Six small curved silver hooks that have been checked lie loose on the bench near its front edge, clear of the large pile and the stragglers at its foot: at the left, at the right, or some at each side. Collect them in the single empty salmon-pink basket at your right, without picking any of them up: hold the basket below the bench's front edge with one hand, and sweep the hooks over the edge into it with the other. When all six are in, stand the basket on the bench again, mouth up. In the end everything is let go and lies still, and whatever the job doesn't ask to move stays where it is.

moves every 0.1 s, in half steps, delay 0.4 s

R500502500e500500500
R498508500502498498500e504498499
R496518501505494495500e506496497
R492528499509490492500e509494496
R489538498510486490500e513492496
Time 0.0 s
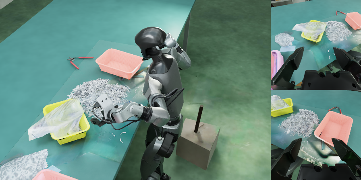C539 R510768663419558491493506600082e571765643 L464750516444557560572497569082e529738504

R487546494510484490500e515490495
R484550491511482492500e517488493
R483554485509482496500e521486490
R480556477506482501500e523484490
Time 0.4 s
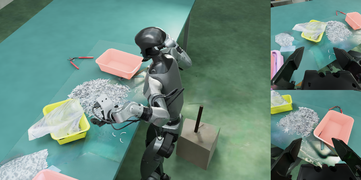C539 R509772663421561491490502599082e572764643 L464750516444557560572497569082e529738504

R480556469503484506500e522484488
R479554463500488510500e522482488
R483550460497492515500e522482486
R488546455493498518500e522480486
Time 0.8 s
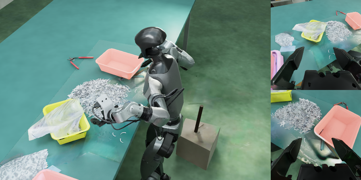C539 R507782662425565488481497598082e575762641 L464750516444557560572497569082e529738504

R492540455489504520500e522480486
R498534456487510521500e520478486
R503528461485514521500e518478487
R510524466483520519500e518478487
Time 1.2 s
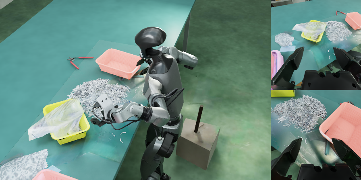C539 R505792656422561484477496597082e579759639 L464750516444557560572497569082e529738504

R515518473483524517500e516480487
R520514478482528513500e516480487
R523510484484528511500e514480487
R526508487487528508500e512482490
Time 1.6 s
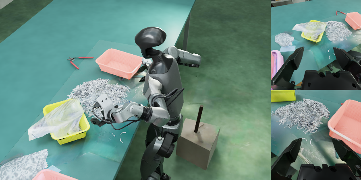C539 R506799650415551487486501599082e583755636 L464750516444557560572497569082e529738504

R525506491489524508500e510484490
R519504495491520506500e507488493
R514502498492512503500e505492495
R509500496496506501500e504494497
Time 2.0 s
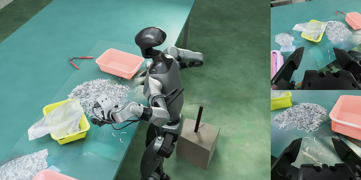C539 R510801648411545498502509600082e585752634 L464750516444557560572497569082e529738504

R506500497
R503500495
R503500495
R501500496
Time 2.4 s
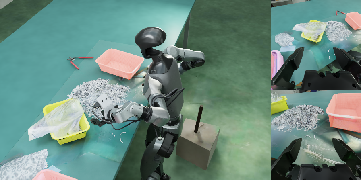C539 R512802647410543504510512599082e586751633 L464750516444557560572497569082e529738504

R501498496
hold
hold
hold
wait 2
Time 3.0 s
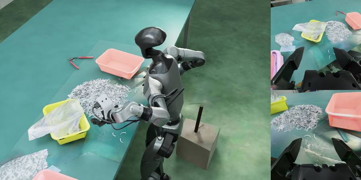C539 R513802647410544504510512599082e586751633 L464750516444557560572497569082e529738504

hold
R474506505500502500481
R447510510500504500481
R434526508498504500470
R440538507498504498480
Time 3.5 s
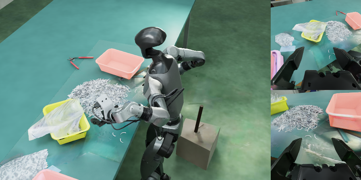C539 R513802647410543504510512599082e586752634 L464750516444557560572497569082e529738504

R467548500499504496489
R491550494
R500544490
R497534492
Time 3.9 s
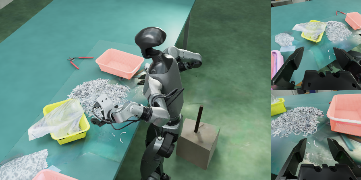C539 R502804648409541505511513598046e582757636 L464750516444557560572497569082e529738504

R495518483
R497514472502494498500
R499512451499490496500
R499510437499484496500
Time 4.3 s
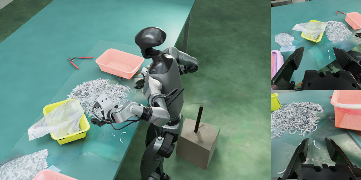C539 R501811647410543507514513598045e579763635 L464750516444557560572497569082e529738504

R500510433499478496500
R504510430499472496500
R506510434499472496500
R507510438499472494500
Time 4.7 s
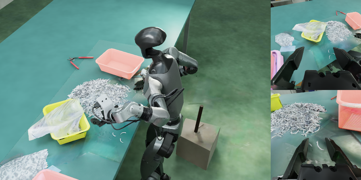C539 R499811643409541506512512599045e578764634 L464750516444557560572497569082e529738504

R509510446499476494500
R511510449499478494500
R508490464497486496500
R506470479499492496500
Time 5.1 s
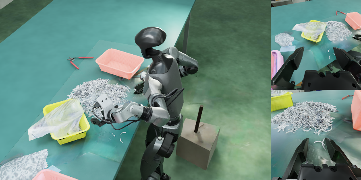C539 R499811634409541494498511599045e579764634 L464750516444557560572497569082e529738504

R501440528503514491500
R491414575504536489500
R478406602509548484500
R468408607511550484500
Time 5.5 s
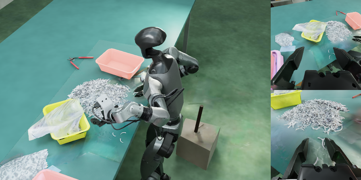C539 R502811627412545485489513599045e580761635 L464750516444557560572497569082e529738504

R447426603522548484500
R434440599527546483500
R416466586533540482500
R414490576537536479500
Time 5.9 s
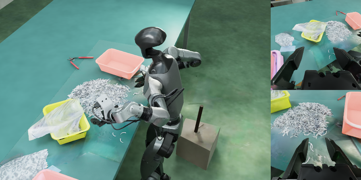C539 R499797642415553509514507599045e579756641 L464750516444557560572497569082e529738504

R430510561533528480500e374530537
R450518548527522481500e404516517
R477514531516514487500
R487504517507508495500
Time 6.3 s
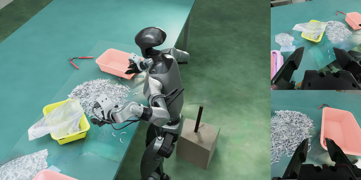C539 R483787657424552538538487592045e563762651 L464750516444557560572497569082e529738504

R496496509
R491490506
R489486506
R489486506
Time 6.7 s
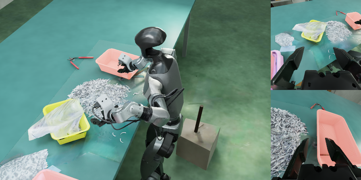C539 R478790662433555551543473586045e549765654 L464750516444557560572497569082e529738504

R493490505
R495494505
R496494503
R498496500
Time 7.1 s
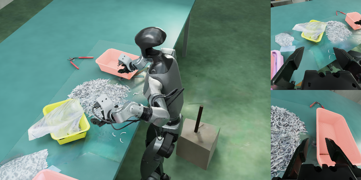C539 R478790663433555551544473586045e549765654 L464750516444557560572497569082e529738504

hold
hold
hold
R502508502497502492500
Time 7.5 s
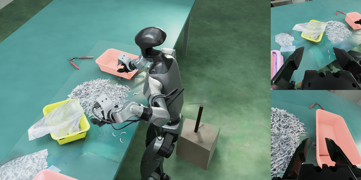C539 R477789663433554551544474586045e548765654 L464750516444557560572497569082e529738504

R505516503495504485500
R512534508488510470500
R518546511484514458500
R522556510481518451500
R526558510481518449500
R525554506484514454500
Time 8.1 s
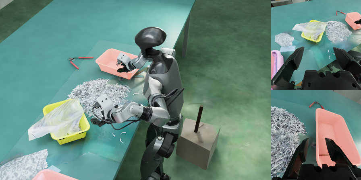C539 R477791664438559552545472585045e545765655 L464750516444557560572497569082e529738504

R523544504487510464500
R516528501492506477460
R510514498496502489460
R504506497497500496470
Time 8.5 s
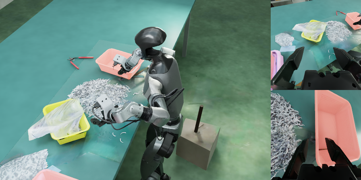C539 R479798666461577551545468583045e537764655 L464750516444557560572497569082e529738504

R500502498498500498490
R500502498498500498492
R500502498498500498492
R500502498500500500492
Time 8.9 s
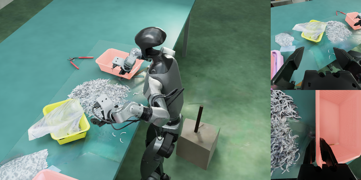C539 R481801666470582549544467583009e534764655 L464750516444557560572497569082e529738504

R505490503504500509492
R508478509509500519492
R512454520519500535492
R514434534529502548492
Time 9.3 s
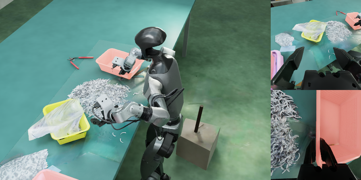C539 R481801666470582549545467583009e535764655 L464750516444557560572497569082e529738504

R505440530525502540492
R491454518517500525492
R490474510508500511492
R498488511505502503492
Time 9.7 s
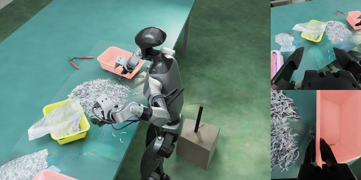C539 R485798667460575553548468582009e541764655 L464750516444557560572497569082e529738504

R498488511505502503492
R500490510505502503492
R499492508
R499494504
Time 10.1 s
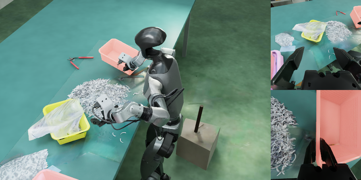C539 R484794669452568556551469580009e546764655 L464750516444557560572497569082e529738504

hold
hold
hold
hold
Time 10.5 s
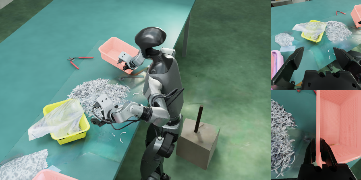C539 R484793670452566558552469580009e547764655 L464750516444557560572497569082e529738504

hold
R523502514502512500492 L511518504500512490495
R544502531502524502492 L520536509499522482495
R579498557505546505492 L540570517496544466486
R599492574508560509492 L553592523497558458489
R612490582508568511492 L563608531498566454484e466454502
R614490581508568511492 L565610535503568459489
R621490574508566509492 L561604548510566474486
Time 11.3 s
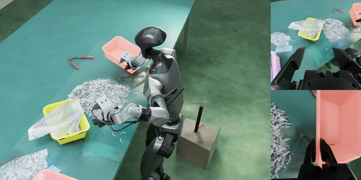C539 R492794674460565564562467572009e552764654 L467755518457561566579490560073e527736504

R628492569507564507492 L556602551513562483492
R636494559507558505492 L555600557517556495491
R637494551507552505492 L554600562519552503495
R641494538505544505492 L551594570528542519500e447528510
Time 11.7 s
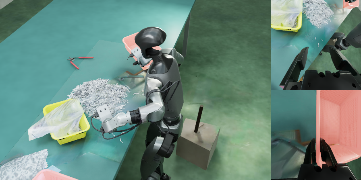C539 R512793688487561578586468540009e562764650 L478774524504568573592468525054e520732504

R641494530505540505492 L548590577536536530500e472556505
R644492519505536503492 L549586581541530537500
R643492515504532501492e558454451 L556590584541528537500
R643502507500528500492e552456450 L555576567530528529500
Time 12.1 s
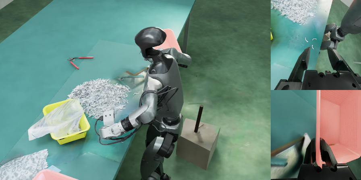C539 R536793696511559580594469510009e573761644 L484791536526561575596472490046e513739505

R643514503498528500492 L540558552521524527500
R596560483488520502492 L519546525509516515500
R557596467482512499492 L506544511503510506500
R522626451473502499492 L500536500
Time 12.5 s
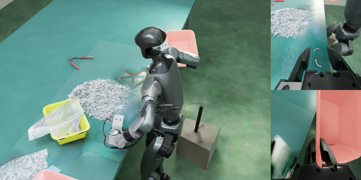C539 R561793698526559577595469492009e582757636 L490804551524545586596503472046e513754507

R513636445471498497492 L502528498
R508638444471498495492 L494516501
R509640439468498493492 L483508507
R511640437468496493492 L470504512498498498500e469500508
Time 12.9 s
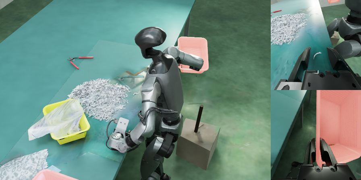C539 R571807694530566569595472487009e584758631 L490811555525542587594512467046e513764511

R513640435468492493492 L458504514497494496500e465500510
R508606433476464492492 L452504515497490496500
R506572432484436491492 L452504515499488496500
R499534439492418491492 L457504512499486496500
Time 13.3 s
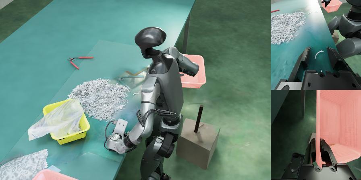C539 R568830685527577558596471494009e578766629 L488812556527543586593513465046e510767514

R490520443495412493492 L459504509499484496500
R486510444495410495492 L463504507497484496500
R484506446497410496492 L463504507497484496500
R488506443497412496492 L476486504498490498500
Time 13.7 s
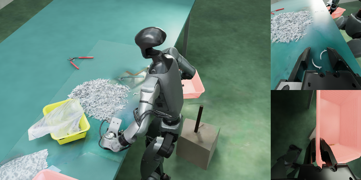C539 R566844677512582556592470524009e576769628 L479813559522543588594512470046e506768515

R491506441497412494492 L490468502
R491506441495412495492 L519464470500488500500
R493506438495412495492 L539464446504476501500
R495506438495412493492 L552474430505470503500
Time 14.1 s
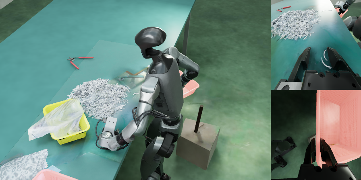C539 R561844670482581556568468566009e580765628 L474813559515543589597511478046e506767515

R491504439495412495492 L549478434506472509500
R489502439495412493492 L536484449506478511500
R493502436495412493492 L529492456504484509500
R493502438495412493492 L508510476503492506500
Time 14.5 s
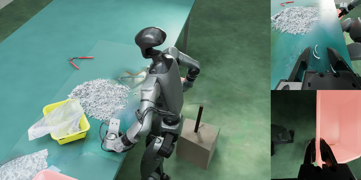C539 R556844663457580541525467591009e580763630 L482810549506546589599506490046e512761510

R493502438495414493492 L496524489
R495502440496414491492 L491528497
R495502440496414491492 L499526496
R492500443496414491492 L491516496
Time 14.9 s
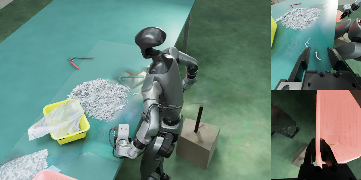C539 R549843656441579515475465590009e577764637 L488809542494543590599510501046e519759508

R492500443496414491492 L477508498
R490498433496418491492 L463504496
R489500425496422491492 L455504496499496496500
R489500415497452492492 L452504494499492496500
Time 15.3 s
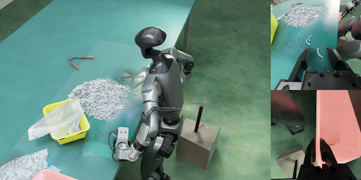C539 R543842649442580485433464565009e572763644 L485813542494543590599512501046e517764510

R488500409499478492492 L454504494499492496500
R487498405499498494492 L460504493499492496500
R477496407 L462504493499490496500
R480498422 L479486494497492496500
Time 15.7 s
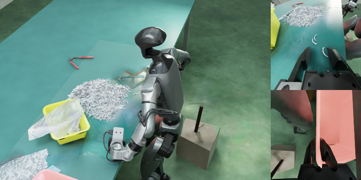C539 R537841639456581461411465529009e569762648 L478813542494543590599512501046e512767513

R491500437 L489468494498494498500
R500498453 L501466496503474495500
R502496465494500499492 L496474499511446496500e546440459
R506496475492498499492 L491478494513426496500e553438464
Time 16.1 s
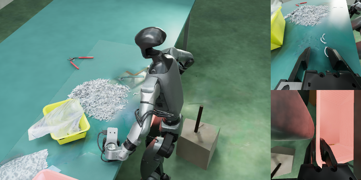C539 R533841625457582462410466527009e573761645 L471812540489543590599511507046e510767514

R506496475492500499492 L488478492515422495500
R506496475492500499492 L492480491515420495500
R506498479492500499492 L486478488514420498500
R507498482494500499492 L490480488513420496500
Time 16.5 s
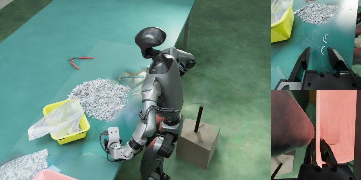C539 R532841623458583464410467527009e574762643 L472809537468544584594507532046e517758508

R508500488 L494482487513420494500
R508504499 L500486486513422494500
R508504501 L501486486513422494500e550496507
R506502501 L505488485513422492500e553504511
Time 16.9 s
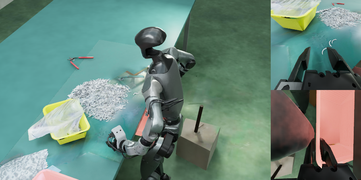C539 R532840620457581460410466527009e574762643 L472807534433541562568501574046e525750505

R504502501 L505488485512422490500
R504502501 L505488493511438492500
L507492495509452492500
L507496503505476495500
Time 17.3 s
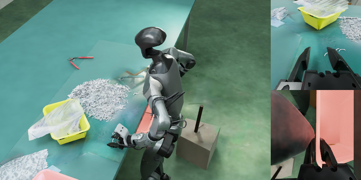C539 R532840619458581460410466527009e574762642 L472805529412541524523493597046e532749506

L508500509504492497500
L506500511
L504500511
L504500509
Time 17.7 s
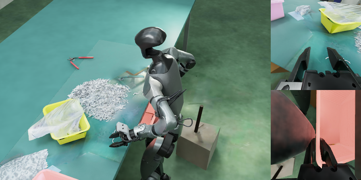C539 R533840619458582460410467527009e574762642 L472803526410543496490489599046e537750507

L504500511
L504500509
L503500506
hold
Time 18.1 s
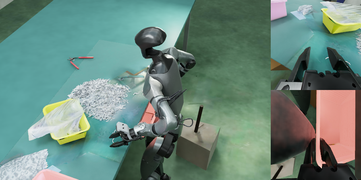C539 R533840619458582460410467527009e574762642 L472803526410544496490489599046e538751508

hold
hold
L497506515
L493512530500502500500
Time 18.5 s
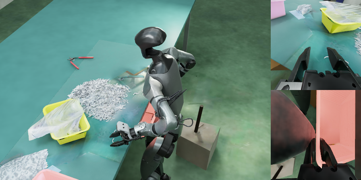C539 R533840619458582460410467527009e574762642 L472803527410544497491488599046e538752508

L495526538500504498500
L500536533498506498500
L504544522
L505546515
L504542509
L503536508
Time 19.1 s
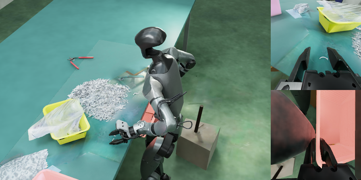C539 R533840619458582460410467527009e574762642 L471806533410543499492486599046e537756510

L503524518497506496500
L502512532500510498500
L506510554499516496500
L508510568499520496500
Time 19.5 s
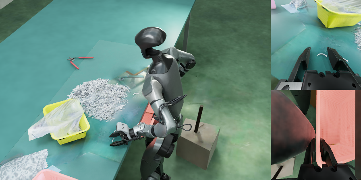C539 R533840619458582460410467527009e574762642 L471813535410543499492487599046e538762512

L512510587499526496500
L515510597499530494500
L526510609499538494500e502524520
L535510614497546494500e501520518
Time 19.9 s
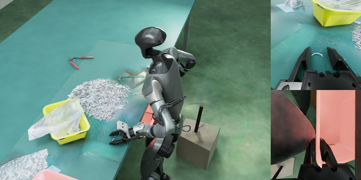C539 R533840619458582460410467527009e574762642 L470813542409542504499487599046e537765514

L543510616497554494500
L551510615497560494500
L564510610499564494500
L574510609499568494500
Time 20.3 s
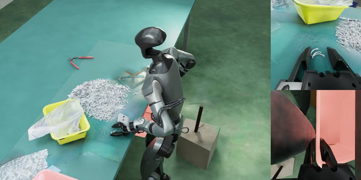C539 R533840619458582460410467527009e574762642 L473813559411542521517487598046e535769516

L587510600499574494500
L593510589497576494500e483502495
L603510575497578494500e482498493
L607510566497578494500
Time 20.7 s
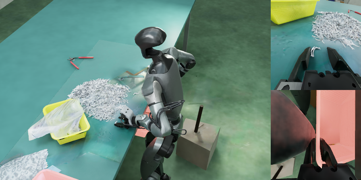C539 R533840619458582460410467527009e574762642 L480813577424542550550488586046e533771517

L610510549497576496500
L610510537497572494500
L602510522497562494500
L590510512495554495500
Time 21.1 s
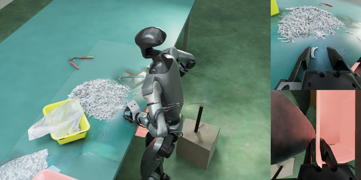C539 R533840619458582460410467527009e574762642 L494813591452542577582489556046e529771516

L578512504495546495500
L569510500495540495500
L562510497495536495500e498498498
L558508494495532495500
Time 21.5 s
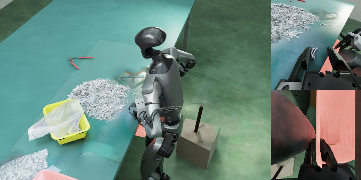C539 R533840619458582460410467527009e574762642 L509813596484542589597489523046e524770515

L539492489495538497500
L520476486495546497500
L484474523495524497500
L451472568501498496500
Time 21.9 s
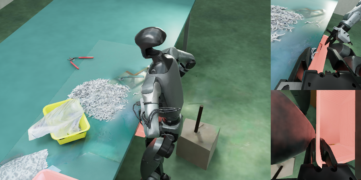C539 R533840619458582460410467527009e574762642 L519813597503542591599489502046e521770514

L437482592501480494500
L435492589497478494500
L439498588495476497500
L438506586493476497500e493548595
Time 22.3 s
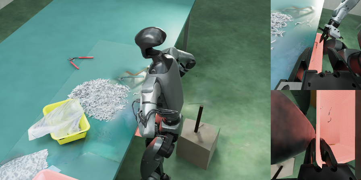C539 R533840619458582460410467527009e574762642 L517809601517543589599489487046e516772517

L441510588493474497500e497540598
L441512590496474499500
L452516572494478501500
L465514557496484501500
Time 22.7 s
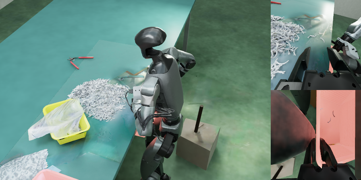C539 R533840619458582460410467527009e574762642 L506807618504542590599488501046e514782532

L481510532496490501500
L491500516
L495496507
L499492506
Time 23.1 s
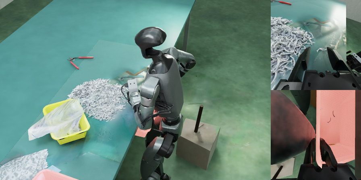C539 R533840619458582460410467527009e574762642 L498809631492544589598487515046e514787545

L499492506
L499490508
L499492506
L501496504
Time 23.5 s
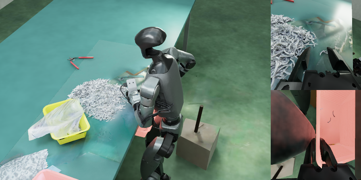C539 R533840619458582460410467527009e574762642 L497810632490546588597487518046e514787548

hold
hold
R502500512 L501498506
R507500525 L502500510
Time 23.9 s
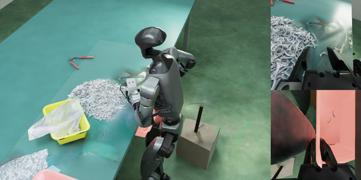C539 R533840619458582460410467527009e574762643 L496809633489545589598488518046e513787549

R513500549 L501500508
R514498565 L501502504
R515498574 L504514501
R517498574 L511528502
R513500563 L511534502
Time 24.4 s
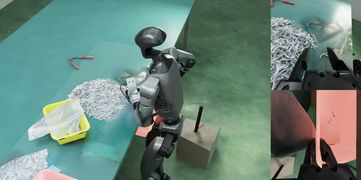C539 R534841622459582460409468527009e573761644 L496809634490545589598487518046e513787550

R513500550 L511532502
R509500529 L523520502502510500500
R505500517 L536516498498520498500
R500500510 L558516494496534499500
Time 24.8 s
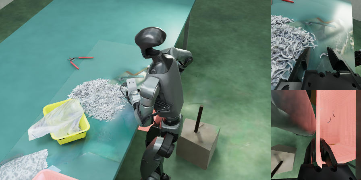C539 R537841634458582460409467527009e571760648 L497812634489545589598487518046e513787550

R497500509 L569516490494540499500
R497500509 L582516483494554499500
R497500509 L589516476493564497500
R499500506 L591516465493564497500
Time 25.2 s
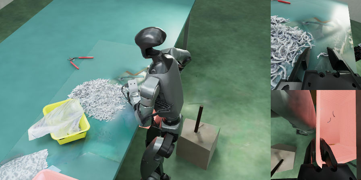C539 R539841637458581459410468528009e569760649 L501812636496542591599488509046e512787549

R499500504 L594516459493560495500
L584514457493546497500
L573516456491538497500
L558514461492526499500
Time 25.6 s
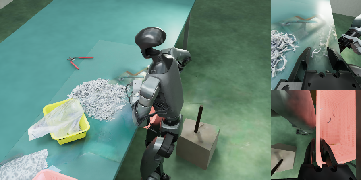C539 R538841637458582460410467528009e569760649 L513813634526542587597490476046e508786548

L548514463494520499500
L541512466494516499500
L539510467494514499500
L526496473494520499500e501500494
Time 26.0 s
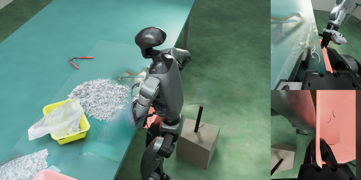C539 R539841637458582460410467528009e569760649 L526812629546542578588488454046e505785547

L515480479494524499500e489496504
L464470456495502505500
L419460433500478510500
L393458413500462512500
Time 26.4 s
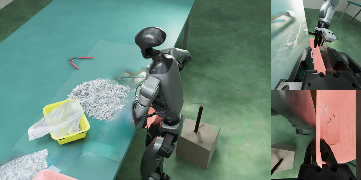C539 R538841638458582460410467528009e569760649 L532812624554542573583487446046e505784544

L388448420504460511500
L384448419504460513500
L382450418505460515500
L401454434506466513500
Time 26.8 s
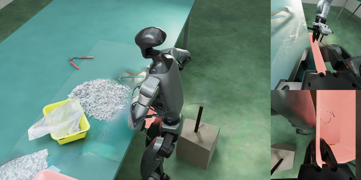C539 R538841638458582460410467527009e569760649 L522809613548549573587489451046e504780534

L418460452506472513500e524456453
L449472479508484509500e517480479
L472484489503492508500
L487494496
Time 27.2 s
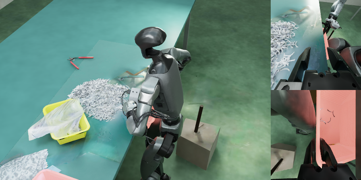C539 R538841638458582460410467527009e569760649 L504803597527552581596494472046e506771518

L493500495
L495500495
L497500494
L497500496
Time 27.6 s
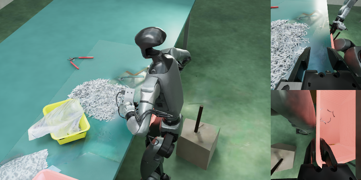C539 R538841638458582460410467527009e569760649 L498799595519550585598499479046e508767514

hold
hold
hold
R513506516500510500492
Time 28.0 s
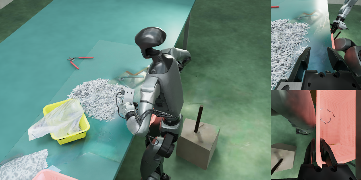C539 R538841638458582460410467527009e569760649 L498799595519550584598499479046e508767514

R524512534500520500492
R536514544500546498492
R546512541500566498492
R542508539498582500492
R535506547502588502492
R537504548502588500492
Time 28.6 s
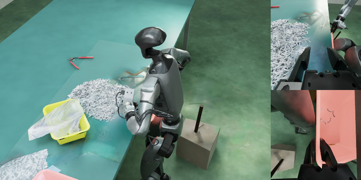C539 R541842642454582465413467536009e569762648 L498799595518551584598499479046e508767514

R539504548502588500492
R539506550502588498492
R541506549502588498492
R543504549502588498492
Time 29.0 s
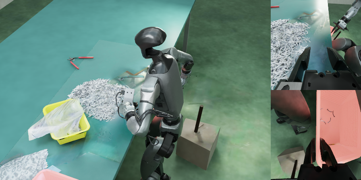C539 R548843647443581489440468574009e573763642 L498799595518551584598499479046e508767514

R539504546502588500492
R539504546502590498492
R539504546500590498492
R538502544500590498492
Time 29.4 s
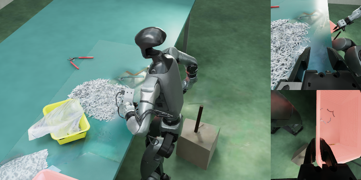C539 R554844654445582518483469593009e578763635 L498799595518551584598499479046e508767514

R538502542500588498492
R538500540500588498492
R538500540499588496492
R537500538497590496492
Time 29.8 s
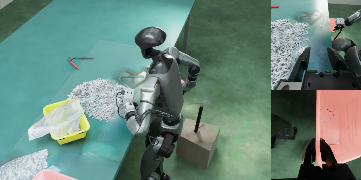C539 R558845662461582542531469590009e581763630 L498799595518551584598499479046e508767514

R535500536498588498492
R533500535498588500492
R533496537500588500492
R534478543502588500492
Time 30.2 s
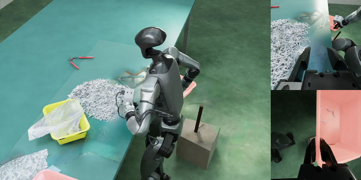C539 R563845669487582556571468563009e580765628 L498799595518551584598499479046e508767514

R537462546506586499492
R533422547514558500492
R523390551522530500492
R514368554527510501492
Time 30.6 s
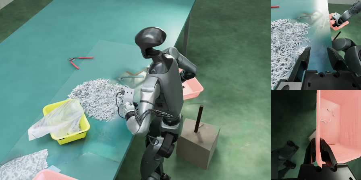C539 R566844676515582556593469520009e577768629 L498799595518551584598499479046e508767514

R504364556529506503492
R504362556529504503492
R506360556531504501492
R500360557531502501492
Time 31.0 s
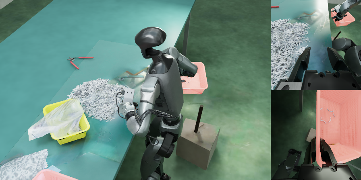C539 R572829684531576558594467493009e579764630 L498799595518551584598499479046e508767514

R494362558531500501492
R450396552523492502492
R410428542516486501492
R380464532508480501492
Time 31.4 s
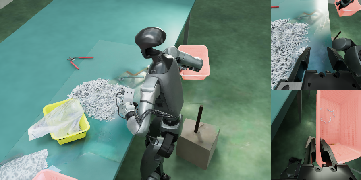C539 R573807693532566568594468487009e584756632 L498799595518551584598499479046e508767514

R376480524504478499492
R377494518497476496492
R383498517495476495492
R389500514493476493492
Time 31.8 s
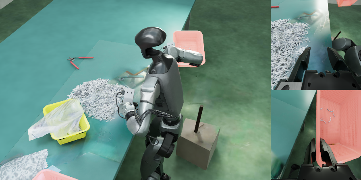C539 R559793701525558578595471491009e582754639 L498799595518551584598499479046e508767514

R388502512491474494492
R392502509488470492492
R392502507486468490492
R394504507482466489492
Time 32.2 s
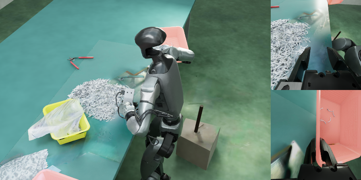C539 R536792704512560579595470508009e571756650 L498799595518551584598499479046e508767514

R391504505480464489492
R409514504475470486492
R425524503473474483492
R462536503470486479492
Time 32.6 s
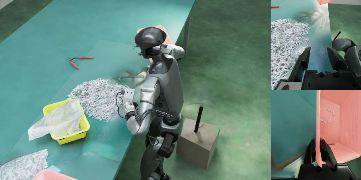C539 R514792705498565576590469530009e557755658 L498799595518551584598499479046e508767514

R495540505473494476492
R511536506483500483492
R507526503490500492492
R501516504
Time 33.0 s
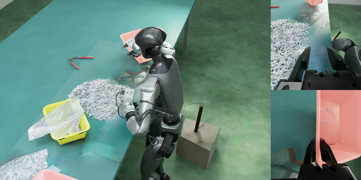C539 R498795705490578562581470550009e543753661 L498799595518551584598499479046e508767514

R492512503
R492508501
R494506501
R496506499
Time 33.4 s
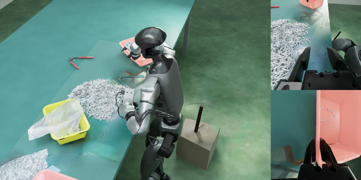C539 R500801705497583556578467553009e537752662 L498799595518551584598499479046e508767514

R496506499
R496506499
R496506499
R496506499
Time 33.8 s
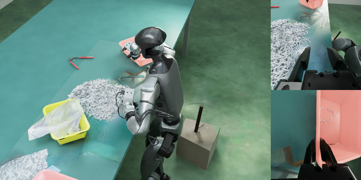C539 R500801706497582557578467553009e537752662 L498799595518551584598499479046e508767514

R496506499
R496506499
R496506499
R496506499
R496506499
R496506499
R496506499498500502528
R496506499498500502528
R495502497498500500521
R492494499
R494492501
R494494501
R494494501
R495484495509496506500
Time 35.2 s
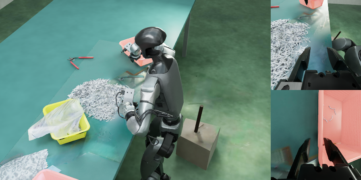C539 R500803705497583555578467553036e537753661 L498799595518551584598499479046e508767514

R498474486516494511500
R495454472531486523508
R487434462538482532508
R491420459545480537506
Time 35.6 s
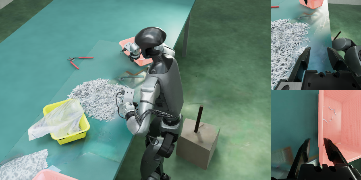C539 R500802706497582557578467552036e539753661 L498799595518551584598499479046e508767514

R491412461546480541500
R499422474541482535500
R500434480534486529500
R496458491520492519500
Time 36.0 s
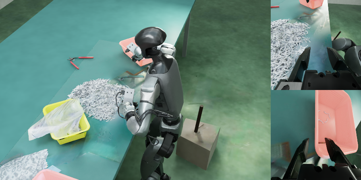C539 R503796700483569570577465553044e551755660 L498799595518551584598499479046e508767514

R495476497510496510500
R498492502
R504500501
R506500501
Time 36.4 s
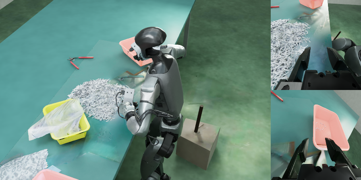C539 R504786696467550580578467553045e562754657 L498799595518551584598499479046e508767514

R506502501
hold
hold
hold
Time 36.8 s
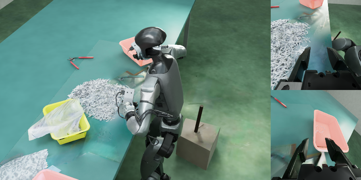C539 R503785696466548581578467553045e563754656 L498799595518551584598499479046e508767514

hold
hold
hold
hold
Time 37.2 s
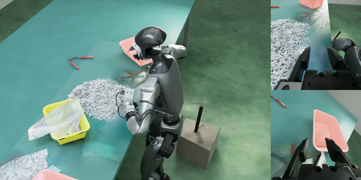C539 R503785696466548581579467552045e563754656 L498799595518551584598499479046e508767514

hold
hold
hold
hold
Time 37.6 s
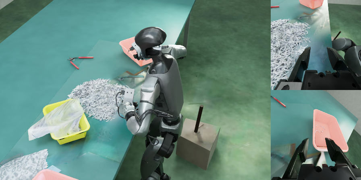C539 R503785696466548581579467552045e563754656 L498799595518551584598499479046e508767514

hold
hold
hold
hold
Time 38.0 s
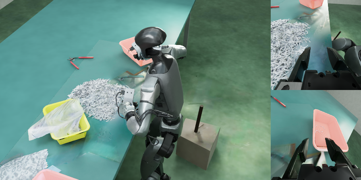C539 R503785696466548581579467552045e563754656 L498799595518551584598499479046e508767514

done
